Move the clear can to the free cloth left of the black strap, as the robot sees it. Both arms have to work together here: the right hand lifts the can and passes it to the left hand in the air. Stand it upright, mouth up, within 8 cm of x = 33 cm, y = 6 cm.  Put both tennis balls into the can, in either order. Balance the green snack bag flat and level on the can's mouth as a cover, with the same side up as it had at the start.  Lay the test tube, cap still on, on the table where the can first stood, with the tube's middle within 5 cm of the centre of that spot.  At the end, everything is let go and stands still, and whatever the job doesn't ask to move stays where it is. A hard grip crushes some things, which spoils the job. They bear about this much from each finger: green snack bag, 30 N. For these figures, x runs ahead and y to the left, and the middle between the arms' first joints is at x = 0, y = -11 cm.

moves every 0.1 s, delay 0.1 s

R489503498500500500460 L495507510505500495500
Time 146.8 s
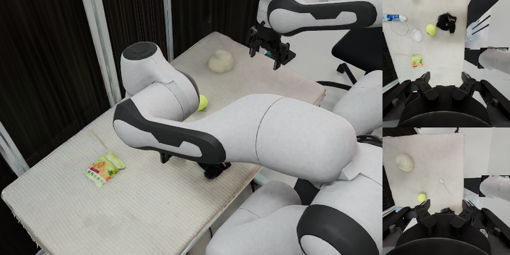C551 R565701481501600499573498432085e651614402 L481699391498600498572500430085e565613311

R478507496500500500460 L490513519511500490500
R458513493500500500463 L482524533518499483500
R446516493500500500472 L478529541522499480500
R439517492500499500482 L477530545524500478500
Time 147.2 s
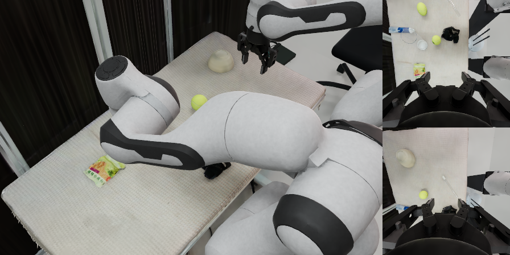C551 R554704479501600499573499432059e645611407 L477706400515597517573501431085e554610316

R439517491499499500491 L476530545524500478500
R440517491 L476527545525499478500
R440517491 L476528546525499478500
R439517491 L476528545525500478500
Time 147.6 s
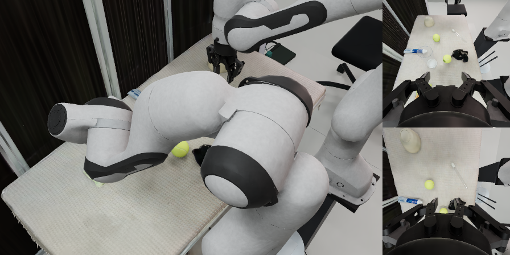C551 R530712474501600498574498433045e628607420 L468718417542577548574501433085e529608337

R439517492 L475528545525500478500
R440517493501499499500 L476525540522499481500
R440517493 L478521535520499483500
R439517492 L486512525514500488500
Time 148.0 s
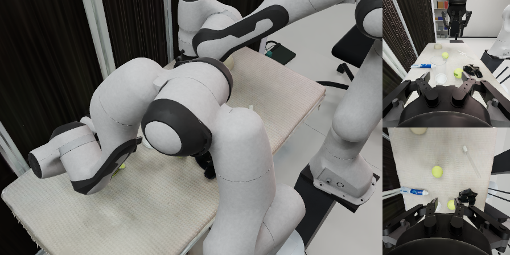C551 R505719470501600499575498434045e608609432 L459730434559541569576501435085e505621364

R439517492 L490508517509500492500
R441517493 L495502507504500497500
R442517492500499499500 L499498503
R450513494
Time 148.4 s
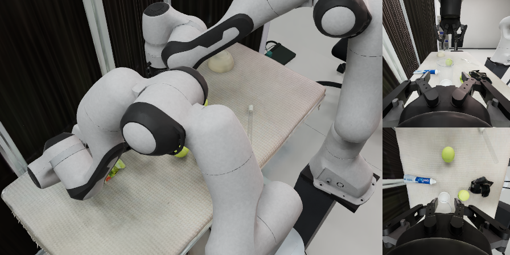C551 R480726466501600499575499434045e589617441 L456733440563527573576501435085e495631370

R458511495
R473507498
R482505499
R492502501
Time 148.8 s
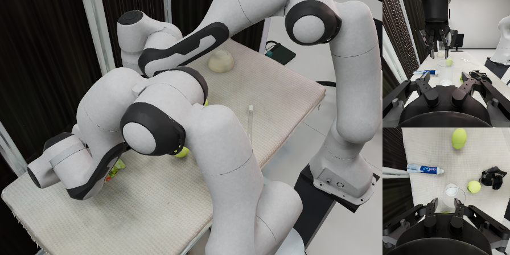C551 R465731464501600498575498434045e577626445 L456733440563527573576501435085e495631370

R497501502
hold
hold
hold
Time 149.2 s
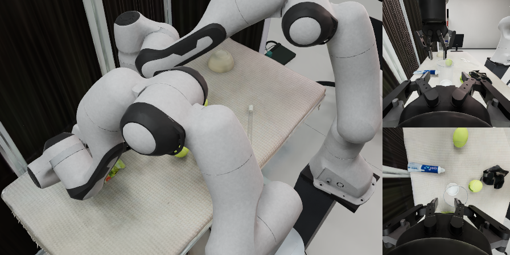C551 R464731464501600499575498434045e575628446 L456733440563527573576501435085e495631370

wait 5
R500509501
R499519501
R499526501
R499525500
R500516500
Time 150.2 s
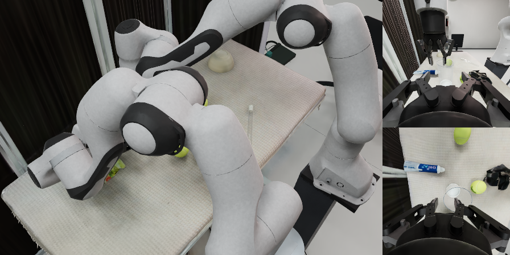C551 R464739464502600499575498434045e573630447 L456733440563527573576501435085e495631370

R500512500
R500507500501500501460
R500503500501500501460
R500500500500500501460
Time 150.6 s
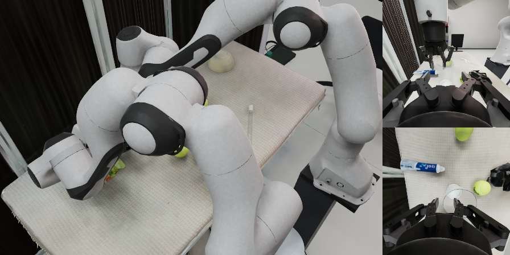C551 R464743464501600499575498434037e571631447 L456733440563527573576501435085e495631370

R501499500500500500468
R501499500500500500477
R501499499500500500486
R501500499499500500495
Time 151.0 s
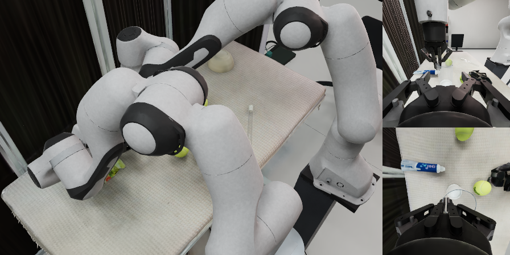C551 R464743464501600500575499434005e571631447 L456733440563527573576501435085e495631370

hold
hold
hold
hold
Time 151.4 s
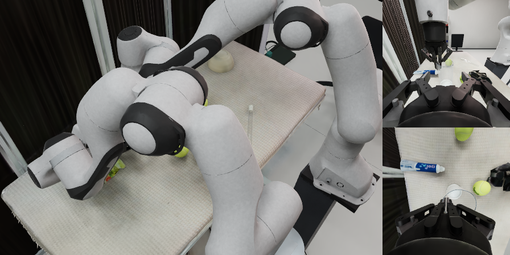C551 R464743464501600499575498434003e572631447 L456733440563527573576501435085e495631370

R499488500 L503502504
R499476501 L506503508
R501462500 L508504511
R502459499 L507504511
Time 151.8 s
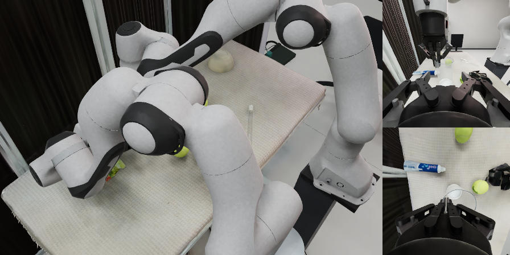C551 R463737464501600499575499434003e573630446 L458734442563527573575501434085e495631370

R501470499 L503502506
R500481500 L500501502
R500495500
hold
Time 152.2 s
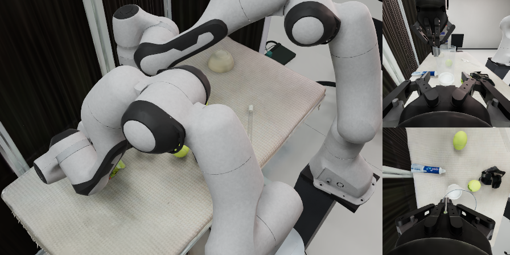C551 R464726464501600499575499434003e576626445 L459735444563527573575501434085e496631371

hold
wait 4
L507503508
L514506517
L521509524
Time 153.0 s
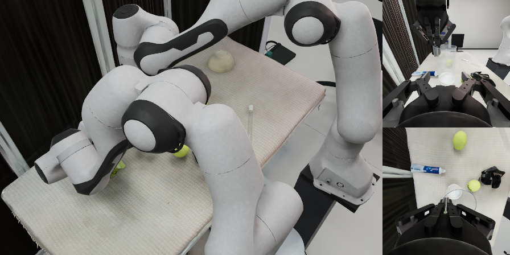C551 R464726464501600499575498434003e576626445 L460735446563527573576501435085e496631372

L520509524
L518508521
L517507521
L514506517
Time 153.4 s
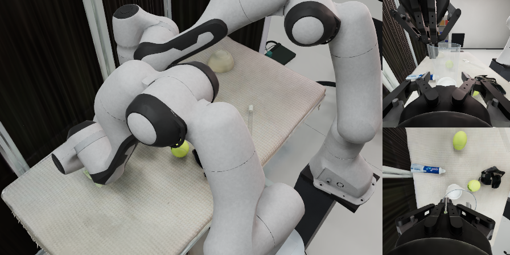C551 R464726464501600499575498434003e576626445 L469739455563527573576501435085e499632375

L511505513
L504502505500500500460
L501501502500500500460
L499500500500500500460
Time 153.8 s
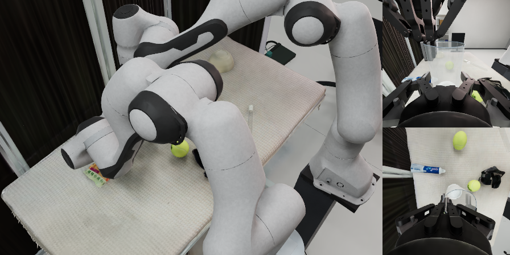C551 R464726464501600499575498434003e576626445 L472740460563527573576501434077e500632377

L499500500500500500460
L499500500500500500460
L499500500500500500460
R500499499500500500529 L499500500500500500460
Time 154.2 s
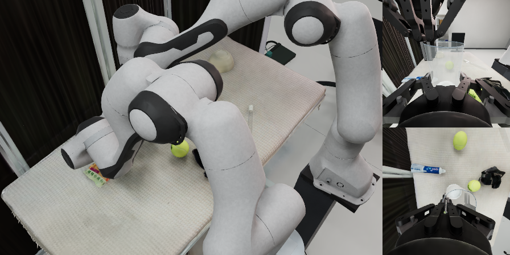C551 R464726464501600499575498434003e576626445 L472740460563527573576501435069e500632377

R500499500500500500529
R500487500501500500529
R500474500501500500524
R503464503501500500540
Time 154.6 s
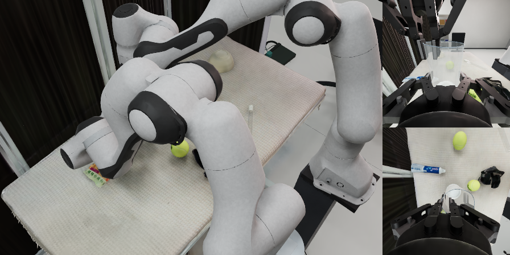C551 R463723464501600499575499434021e577625445 L472740460563527573576501435069e500632377

R507465505500500500540
R519484515500500500540
R529498522500500500540
R543514531500500500534 L501502488496500504490
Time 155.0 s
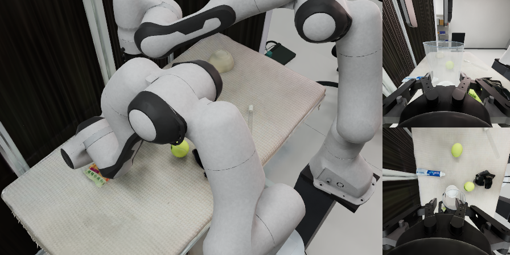C551 R468712467502600499575498434055e583621443 L472740460563527573576501435069e500631376

R548519535500499501525 L502504475491500508490
R550528535500499501517 L504505454484500515490
R546534532500500501508 L506505442479500518490
R541542528 L506508435476499521490
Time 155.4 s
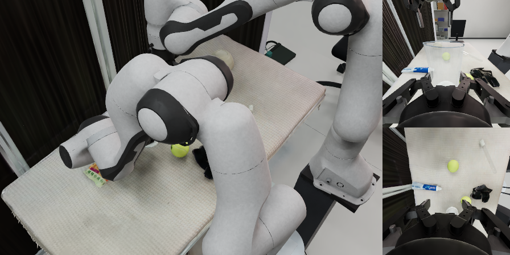C551 R488721481502600499575498434085e592616443 L472743447557548566575501434069e507624370

R538545527 L507509435476500521490
R537546527 L506511435476500521490
R535547526 L506509435477500520490
R529541523 L504507443480500517490
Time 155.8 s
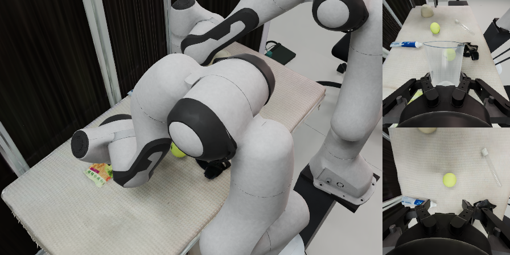C551 R504739492502600498575497434085e594616447 L473747420537582544575501434069e521611354

R524534520 L504506451483500515490
R516521514 L502505468488500510490
R511514509 L502503479492500507490
R504506505 L501500492497500503490
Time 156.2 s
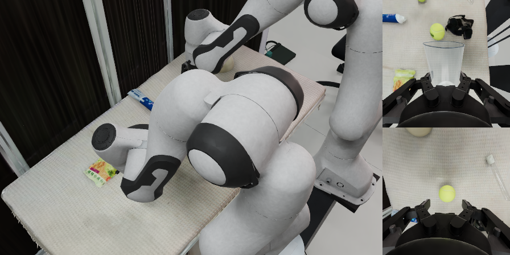C551 R513752499502600498575498434085e593618451 L475749402521595525575501433069e528608341

R501502503 L499500497
R500500502
hold
hold
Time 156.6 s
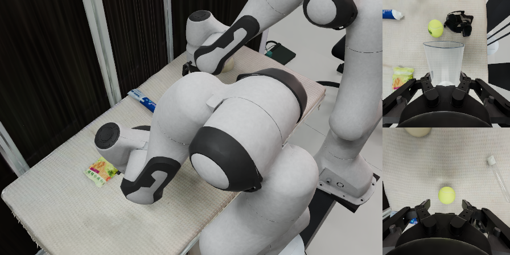C551 R513753499501600499575498434085e593618452 L475749401519596523575501434069e529607339

hold
hold
hold
hold
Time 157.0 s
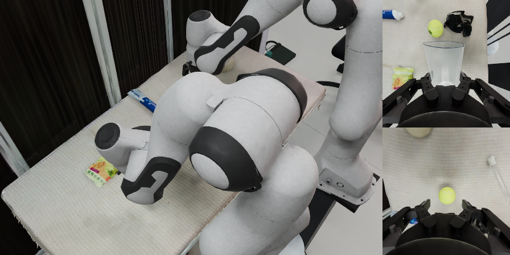C551 R514753499501600499575498434085e592618452 L475749401519596523575501434069e529607339

R501512499
R501524498
R500535498
R499536500
R498526501
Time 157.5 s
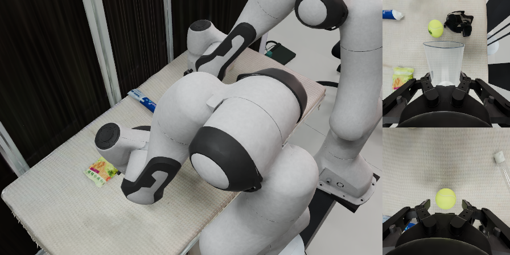C551 R514763499501600499575498434085e589622455 L475749401519596523575501434069e529607339

R498518501
R498507501500500500460
R499502500500500500460
R500499501500500500460
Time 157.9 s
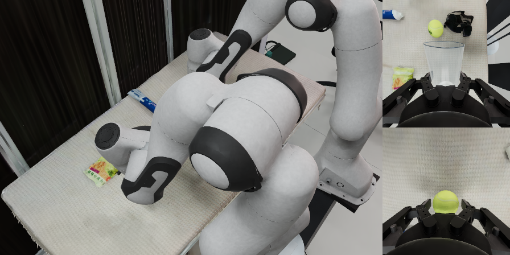C551 R514770499501600499575498434077e585625458 L475749401519596523575501434069e529607339

R500499500500500500460
R500499500500500500460
R500500500500500500460
R500500500500500500460
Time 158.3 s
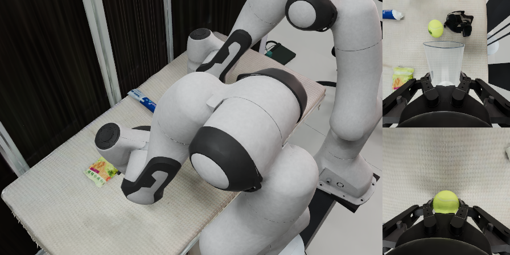C551 R514770499501600499575498434059e585625458 L475749401519596523575501434069e529607339

R500487500500500500460
R500475500
R498456490
R496448480498500501490
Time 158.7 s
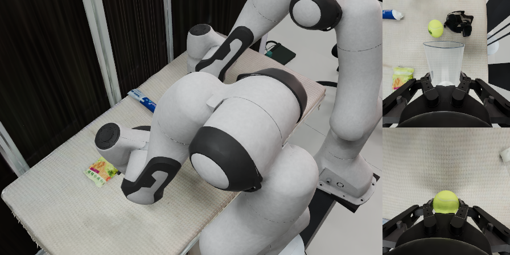C551 R513763499501600499575499434059e588622455 L475749401519596523575501434069e529607339

R491456462493500506490
R489467452488500510490
R487481442485500512490
R484483439486500512490
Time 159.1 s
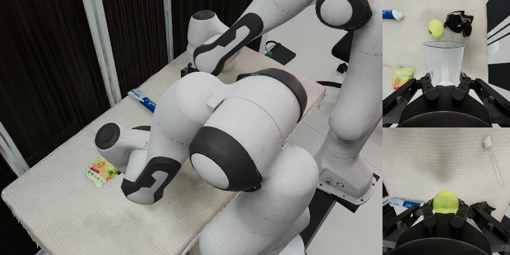C551 R509747483492599488576498435059e598614445 L475749401519596523575501434069e529607339

R482482436487500513490
R483482437487500512490
R484482438487500512490
R483482438487500512490
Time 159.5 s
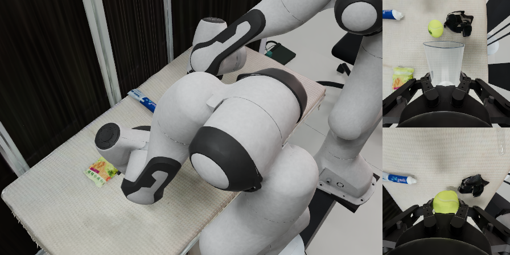C551 R502740457476592470576498435059e602611437 L475749401519596523575501434069e529607339

R483482437487501512490
R484482437487501512490
R483487444488500511490
R482492450490500509490
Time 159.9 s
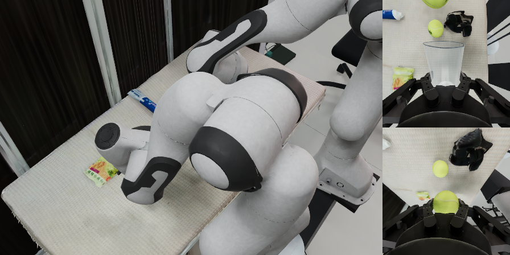C551 R495732431462580454576499435059e604609431 L475749401519596523575501434069e529607339

R481505463494500505490
R478514471
R482515483
R487510489
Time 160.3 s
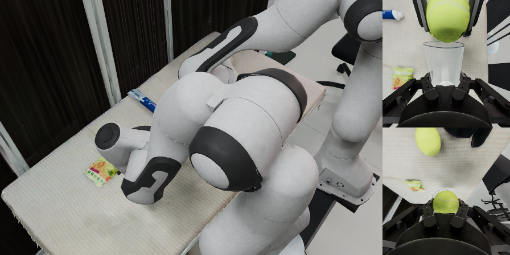C551 R488735416458574448576499435059e600611431 L475749401519596523575501434069e529607339

R494502496
R498500498
hold
hold
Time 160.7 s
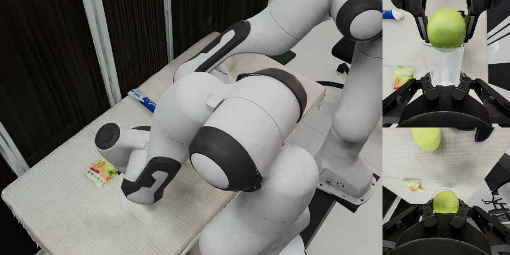C551 R486736415457574448576499435059e596612433 L475749401519596523575501434069e529607340

hold
R499499499500500500526
R500499500500500500526
R500499500500500500526
R500500500500500500519
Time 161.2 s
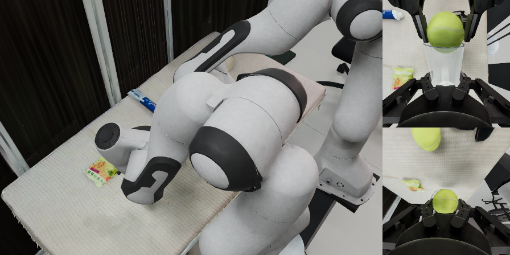C551 R486736415457574448576499435070e597612433 L475749401519596523575502434069e529607340

R506495507500500500511
R512490514
R518492525504502496500
R519499529507504491500
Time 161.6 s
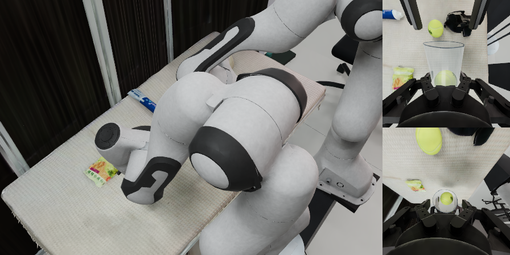C551 R488734419457575449575499434085e599611432 L475749401519596523575501434069e529607340

R513513529513506484500
R509520527516508481500
R503516517512505487500
R502517514511505488500
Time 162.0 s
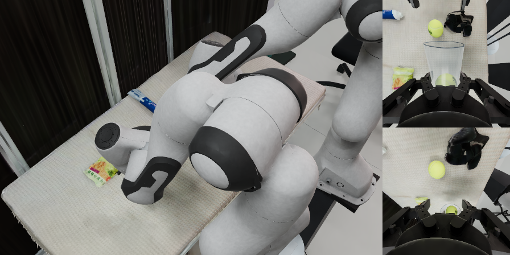C551 R494738430470589467569497428085e601610431 L475749401519596523575501434069e529607340

R501512515508504491500
R502519519512505487500
R500514512508505490500
R502518518512505487500
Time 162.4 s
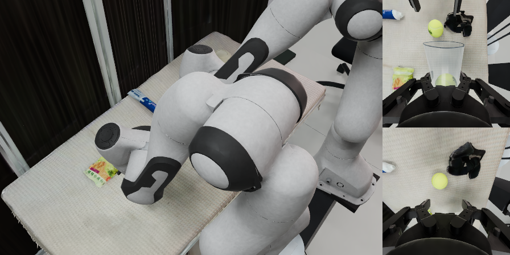C551 R495745435482596481563496423085e596612434 L475749401519596523575501434069e529607340

R503520521513507485500
R502519520512506486500
R499513513508504492500
R499504506504501497500
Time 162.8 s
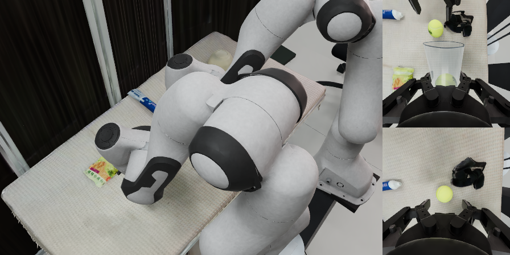C551 R496752443499600496556498417085e589616436 L475749401519596523575501434069e529607340

R501501503
hold
hold
hold
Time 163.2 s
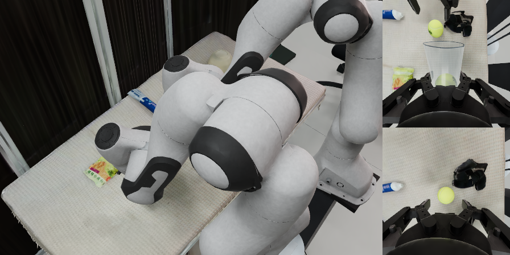C551 R496752444500600499556499417085e588617436 L475749401519596523575501434069e529607340

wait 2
R499513500
R498525501
R497536501
R497537501
R498526500
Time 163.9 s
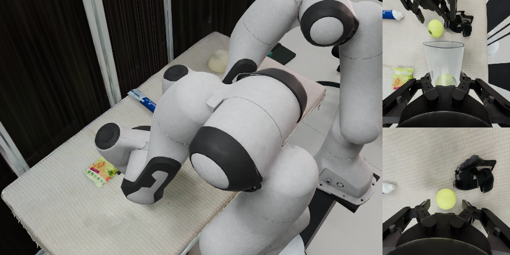C551 R496763444501600499556499417085e582621439 L475749401519596523575501434069e529607340

R499518499
R499506501500501500460
R499502501500501500460
R499500500500500500460
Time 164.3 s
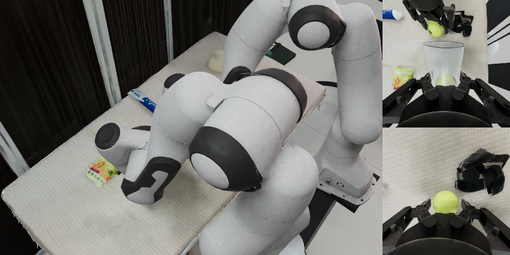C551 R496770444501600499556499417077e577624440 L475749401519596523575501434069e529607340

R500500499500500500460
R500500500500500500460
R500500500500500500460
R500500500500500500460
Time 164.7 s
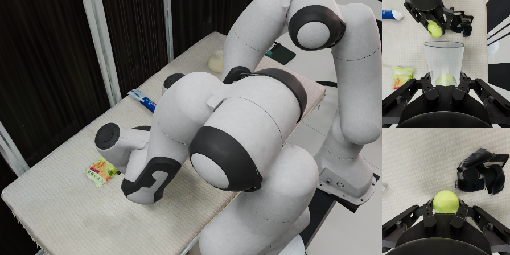C551 R496770444501600499556499417059e577624440 L475749401519596523575501434069e529607340

R500486500500500500460
R500472500
R500451493498499502490
R502442487497498503490
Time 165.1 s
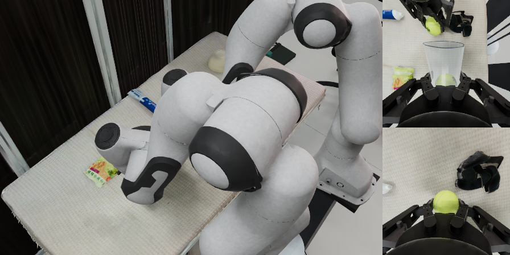C551 R495762444500600499556499417059e581621438 L475749401519596523575501434069e529607339

R502449479488494512490
R500464478483492517490
R501482488485494516490
R502484486487494514490
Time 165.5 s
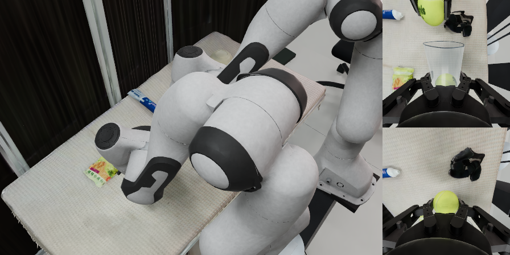C551 R494744437485597483562497422059e596613434 L475749401519596523575501434069e529607339

R498483482490494512490
R499478479487494515490
R501484486490495512490
R497483481486493515490
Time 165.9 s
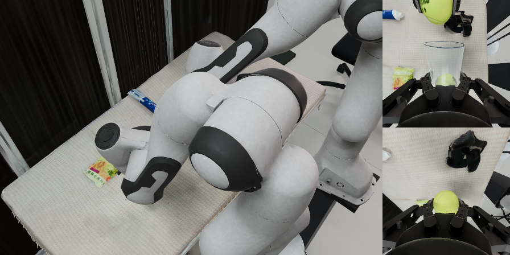C551 R494737430470589467569496428059e601610431 L475749401519596523575501434069e529607339

R497490487491495511490
R495486480486494516490
R489496476492496510490
R482504471495499506490
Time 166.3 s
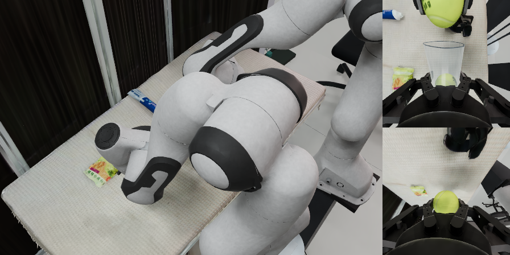C551 R492732422458576450576498435059e602610430 L475749401519596523575501434069e529607339

R483514480
R486511484
R494504499
R498500501
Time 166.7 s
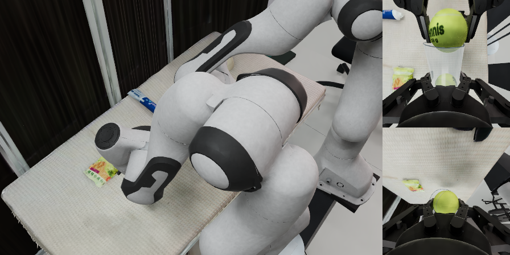C551 R486736414457574449576499435059e597612433 L475749401519596523575501434069e529607339

hold
hold
hold
R500499500500500500526
R500499500500500500526
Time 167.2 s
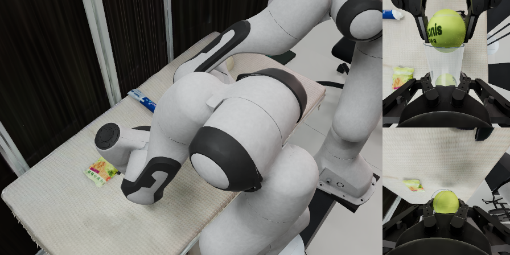C551 R486736415457574448576499435059e596612433 L475749401519596523575501434069e529607339

R500499500500500500526
R501499500500500500519
R509494509500500500511
R517487518
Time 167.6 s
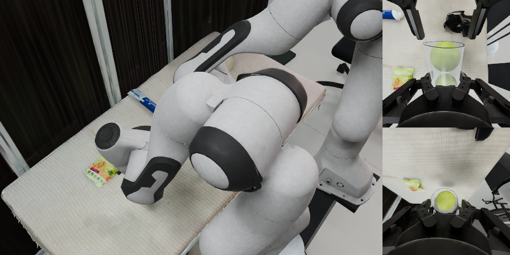C551 R486736415457574449576499435084e598612432 L475749401519596523575501433069e529607339

R534489533504496498460 L505499501506500494490
R546497541509492495460 L511499501512500489490
R554511544512490493464 L516498501520500483490
R553517543513489493473 L518499500523500481490
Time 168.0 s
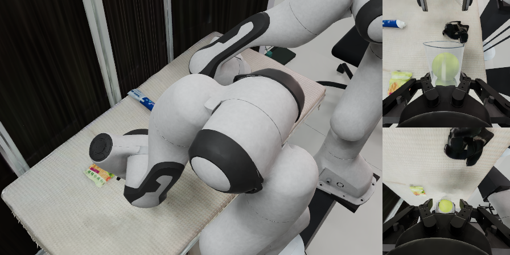C551 R500733429463580453580502440068e607608428 L478749401529590534575501434069e527608340

R553521542514489493482 L519499501525500479490
R552520543514489493491 L517500501524500479490
R552518543514489494500 L517501502524500479490
R552519543514489493500 L515502502525500479490
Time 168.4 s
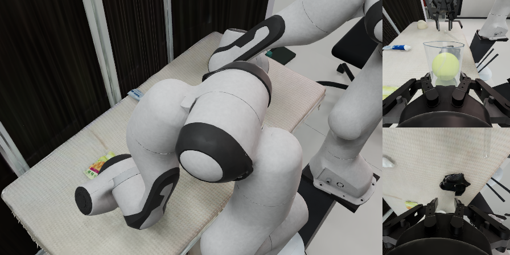C551 R522742446477591465589504454045e613607425 L487748402552560561576501435069e518611347

R553520544514489493500 L512506500521500483490
R552520544514489493500 L510509500517501486490
R552519544514489494500 L507515502508501493490
R552520543514489493500 L504519502503500497490
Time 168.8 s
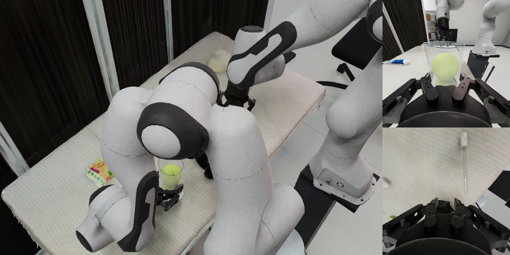C551 R544750465491598481595503470045e616607425 L493751401563529573576501434069e501623363

R545517537512490494500 L501519501
R538515533510491495500 L501514501
R524510523507494497500 L499508500
R517508516505496498500 L498503500
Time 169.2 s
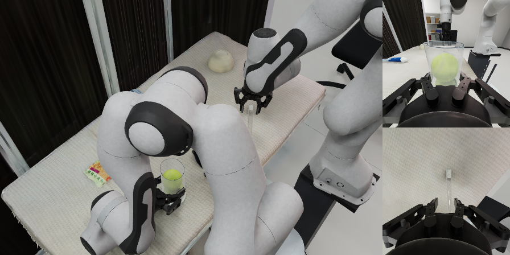C551 R562756479500600496599500483045e616607427 L494757402563527573576501435069e496628367

R506503506502498499500
R501501502
hold
hold
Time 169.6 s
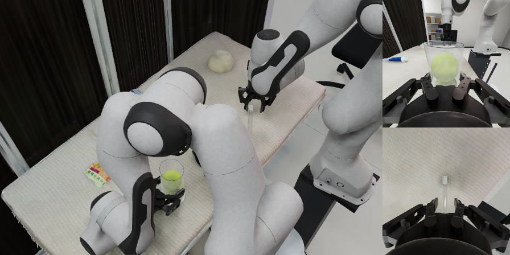C551 R565757482501600499599499486045e616607429 L494757402563527573576501435069e496629368

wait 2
L500500500500500500516
L500500499500500500516
L500500499500500500516
L500501499500500500510
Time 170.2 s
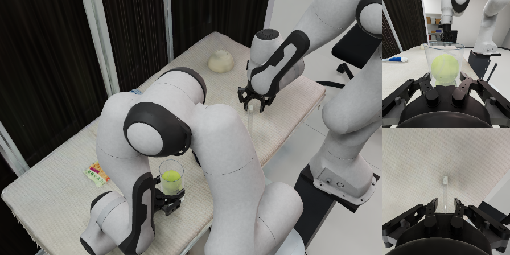C551 R564757482501600499599499486045e616607429 L494757402563527573576501435079e495629367

L493498491
L485495483
L472489470
L466486463
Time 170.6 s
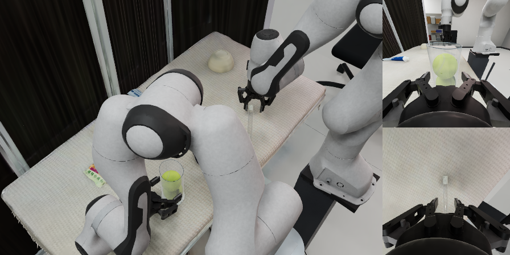C551 R564757482501600499599499486045e616607429 L490756397562527573576501435085e495629366

L462488476494501505500
L461492493488501510500
L460495519480501517500
L459497527477500520500
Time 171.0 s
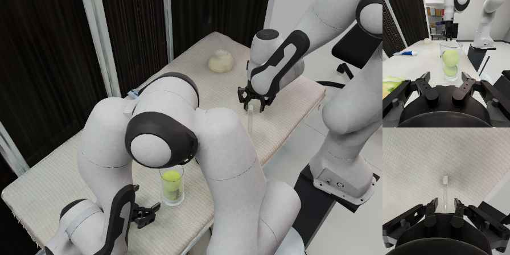C551 R564757482501600499599499486045e616607429 L473752390559542569575501434085e497625360

L457500529475500522500
L459502528476500520500
L459507530476499520500
L461510533476499521500
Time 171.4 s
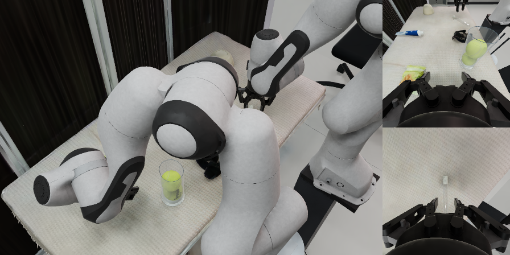C551 R564757482501600499599499486045e616607429 L455752402541578548575501434085e510617361

L463514536475500521500
L464516538475500521500
L467517534478500518500
L470514530481500516500
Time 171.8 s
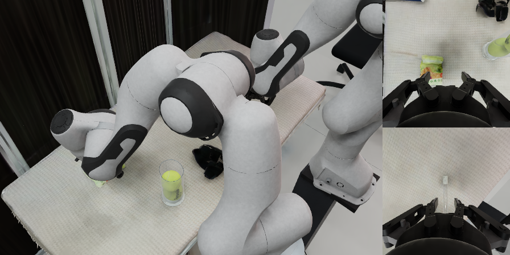C551 R564757482501600499599499486045e616607429 L440757417514598517574501433085e515621373

L478508517487499511500
L484503511491499508500
L494500503496500503500
L497499500
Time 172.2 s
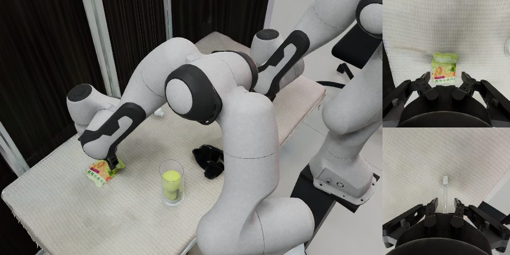C551 R564757482501600499599499486045e616607429 L433761424499600500575500433085e518628385

hold
hold
hold
hold
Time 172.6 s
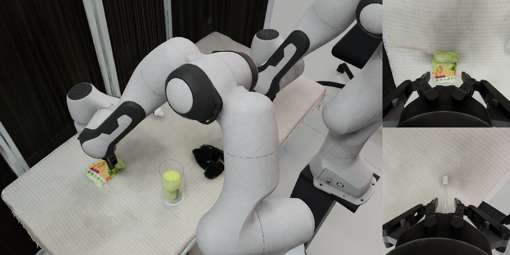C551 R564757482501600499599499486045e615607430 L432760424499600499575500433085e517629386

R498512499 L498511502
R495523498 L496524503500502500500
R495532499 L496532503
R498532501 L497530502
R500523502 L499519502
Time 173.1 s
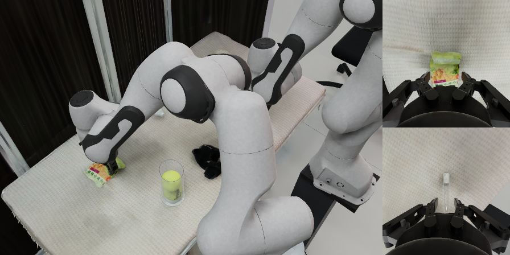C551 R563767481501600499599498486045e610609441 L431770425499600498573499432085e515634389

R500517501 L499515502
R499507501501499500460 L498509501
R499502501501499500460 L499504501
R499499501501500500460
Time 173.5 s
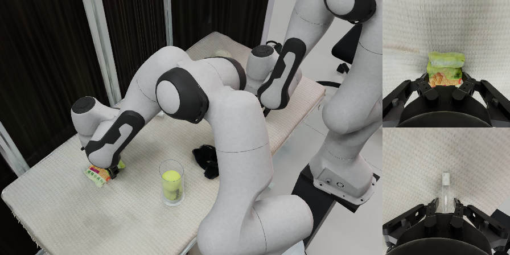C551 R563773481502600499599498487037e606613450 L431775425499600499573500432085e513637391

R499499501500500501467
R499499499500500501477
R500500499500500500482
R501500500500500500482
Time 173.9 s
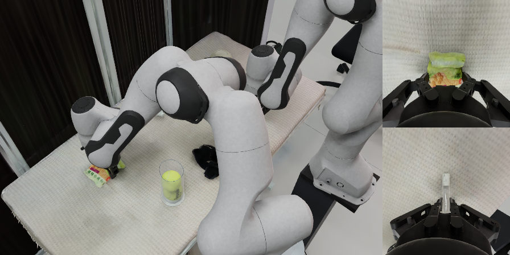C551 R563773481501600499599499487018e606613450 L431775425499600499573500432085e513637391

R500500500500500500482
hold
hold
hold
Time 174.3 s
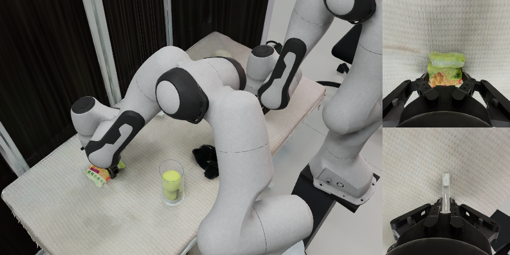C551 R563773481501600500599499487018e607612449 L431775425499600499573500432085e513637391

R500487500 L500500500500500500486
R499475500 L500501500500500500486
R490462498501501500490 L500501500500500500490
R480460494500502500490 L501503498
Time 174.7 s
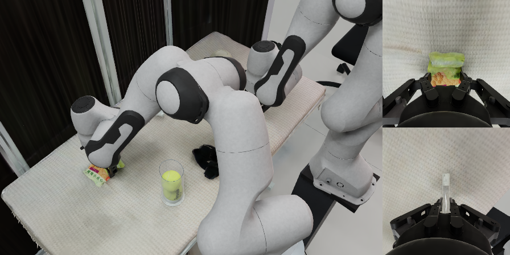C551 R562767482501600500599499486018e609610443 L431774425499600500573501432072e513637391

R461474490499505500490 L501491499
R450487491499508500490 L502478498
R439499491500509499490 L508454496500501500500
R436502490500509499490 L514438494500503500500
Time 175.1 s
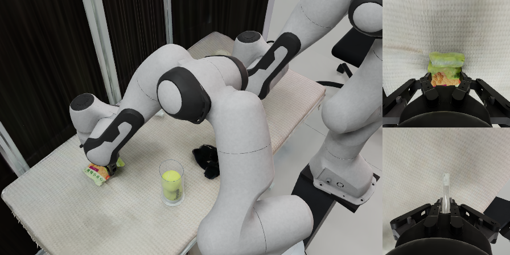C551 R546757478501600500598499478018e610609434 L431769425499600500573500432071e515633387

R433500490500509499490 L529438487499512500500
R433500490500509500490 L537446483499520501500
R434501490500510500490 L544454480500522501500
R435501491501510499490 L544455479500521501500
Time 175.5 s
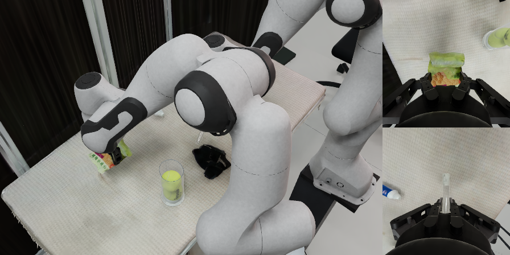C551 R519757472500600499594499465018e599614446 L443745421499600500557501418071e523617368

R434501491501509499490 L538460481499517500500
R433500491501509499490 L532465484499514500500
R438503493500509499490 L519478489499510501500
R443505494501508499490 L514486493500506501500
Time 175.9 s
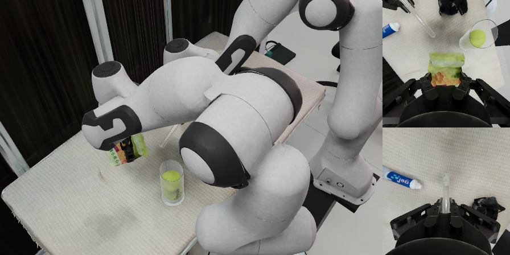C551 R492757467500600498588499453018e585623453 L458730414499600501535501406071e526608340

R457517496501506500490 L505495496
R468528497501504500490 L501498499
R485533500
R491530503
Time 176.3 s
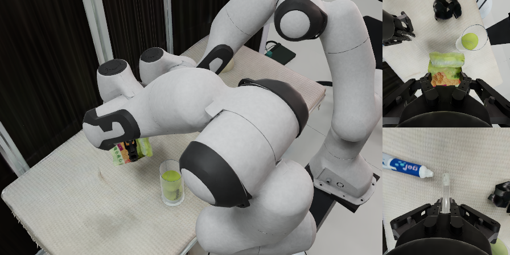C551 R477765464501600498584498446018e574633456 L460728413499600501531501405071e527607333

R498519503
R498513502
R498506502
R498502502
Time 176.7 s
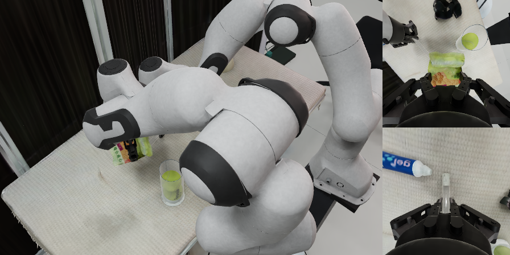C551 R476772465501600498584498446018e569638457 L460728413498600501531501405071e527607333

R499502502
R499502501
R499501501
hold
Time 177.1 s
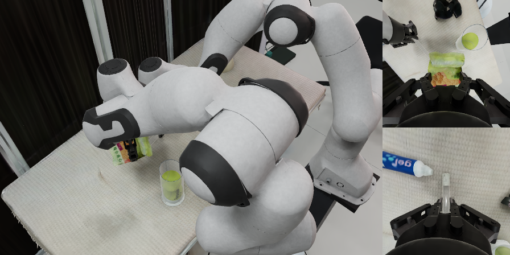C551 R475773465501600499584499446018e569639457 L460728413498600501531501405071e527607333

hold
hold
R501501500500501499515 L510501496
R501501500500501499515 L519501492
R501490500500500500515 L538500484
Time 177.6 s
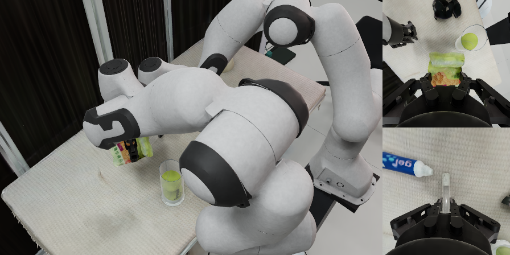C551 R475773465501600499584498445022e569638457 L462728412498600500532500405071e527608331

R500479500500500500508 L548499479
R504461504 L553500477
R509451506 L551501479
R519452517 L538506483
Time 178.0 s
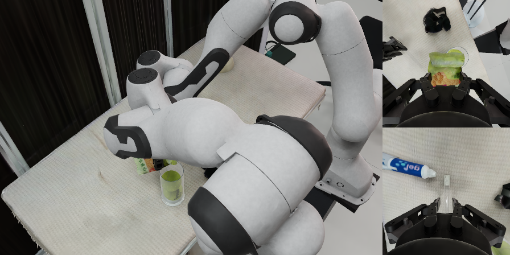C551 R475763466501600500584499445033e573634455 L481728405499600500531501405071e531609314

R527460525 L528511487
R528471525 L513516493
R522475520 L505517499
R514482509 L500513501
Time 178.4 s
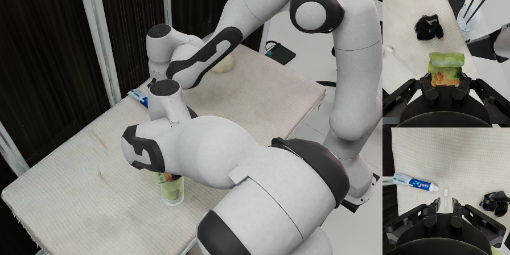C551 R484748477501600500583499445033e583625454 L491733400499600500531501405071e534611307

R510487506 L499511501
R506494501 L500505500
R503497499
R502498497
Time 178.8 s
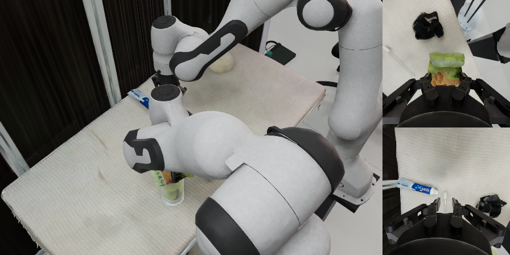C551 R487745480501600499583499445033e587622453 L491736400498600500532501405071e533610311

R501498498
R502498498
R502498498
R502498499
hold
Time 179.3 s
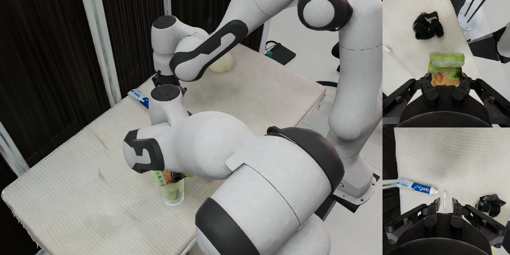C551 R488744479501600499584498445033e587622453 L491736400498600500532501405071e533610311

hold
hold
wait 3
L500500500500500500514
L500499500500500500514
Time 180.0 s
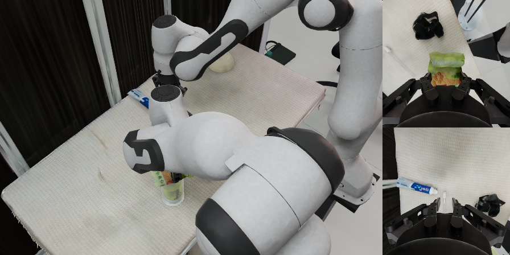C551 R488744479501600499584498445033e587622453 L491736400498600501531501405072e533610310

L500487500500500500510
L500474501
L495460493
L490457486
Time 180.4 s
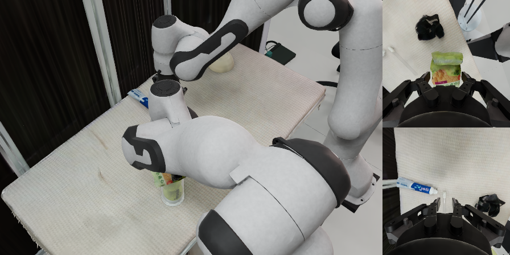C551 R488744479501600499584498445033e587622453 L491730400498600501531502405084e535612305

L482465477
L478473473
L482485478
L489490486
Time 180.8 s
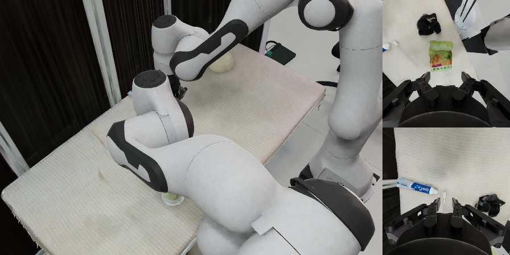C551 R488744479501600499584498445033e587622453 L483717391498600501532502405084e541617293

L497495496
L499498499
hold
hold
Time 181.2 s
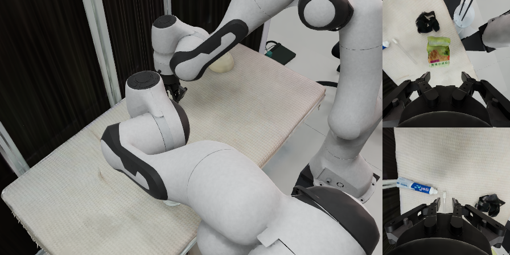C551 R488744479501600499584498445033e587622453 L481715389498600501531502405084e542618291

hold
hold
hold
hold
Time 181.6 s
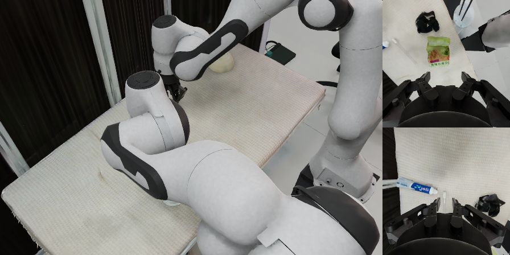C551 R488744479501600499584498445033e587622453 L481715389498600501531501405084e542618291

hold
hold
hold
hold
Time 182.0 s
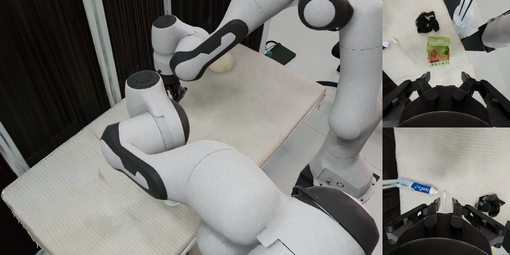C551 R488744479501600499584498445033e587622453 L481715389498600501531501405084e542618291

hold
hold
hold
hold
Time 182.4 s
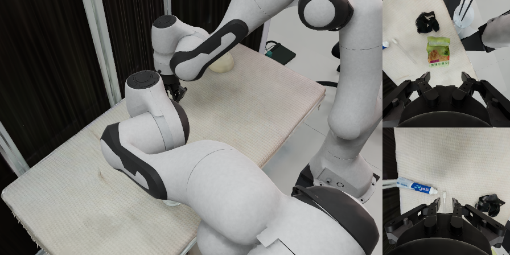C551 R488744479501600499584498445033e587622453 L481715389498600501531501405084e542618291

done
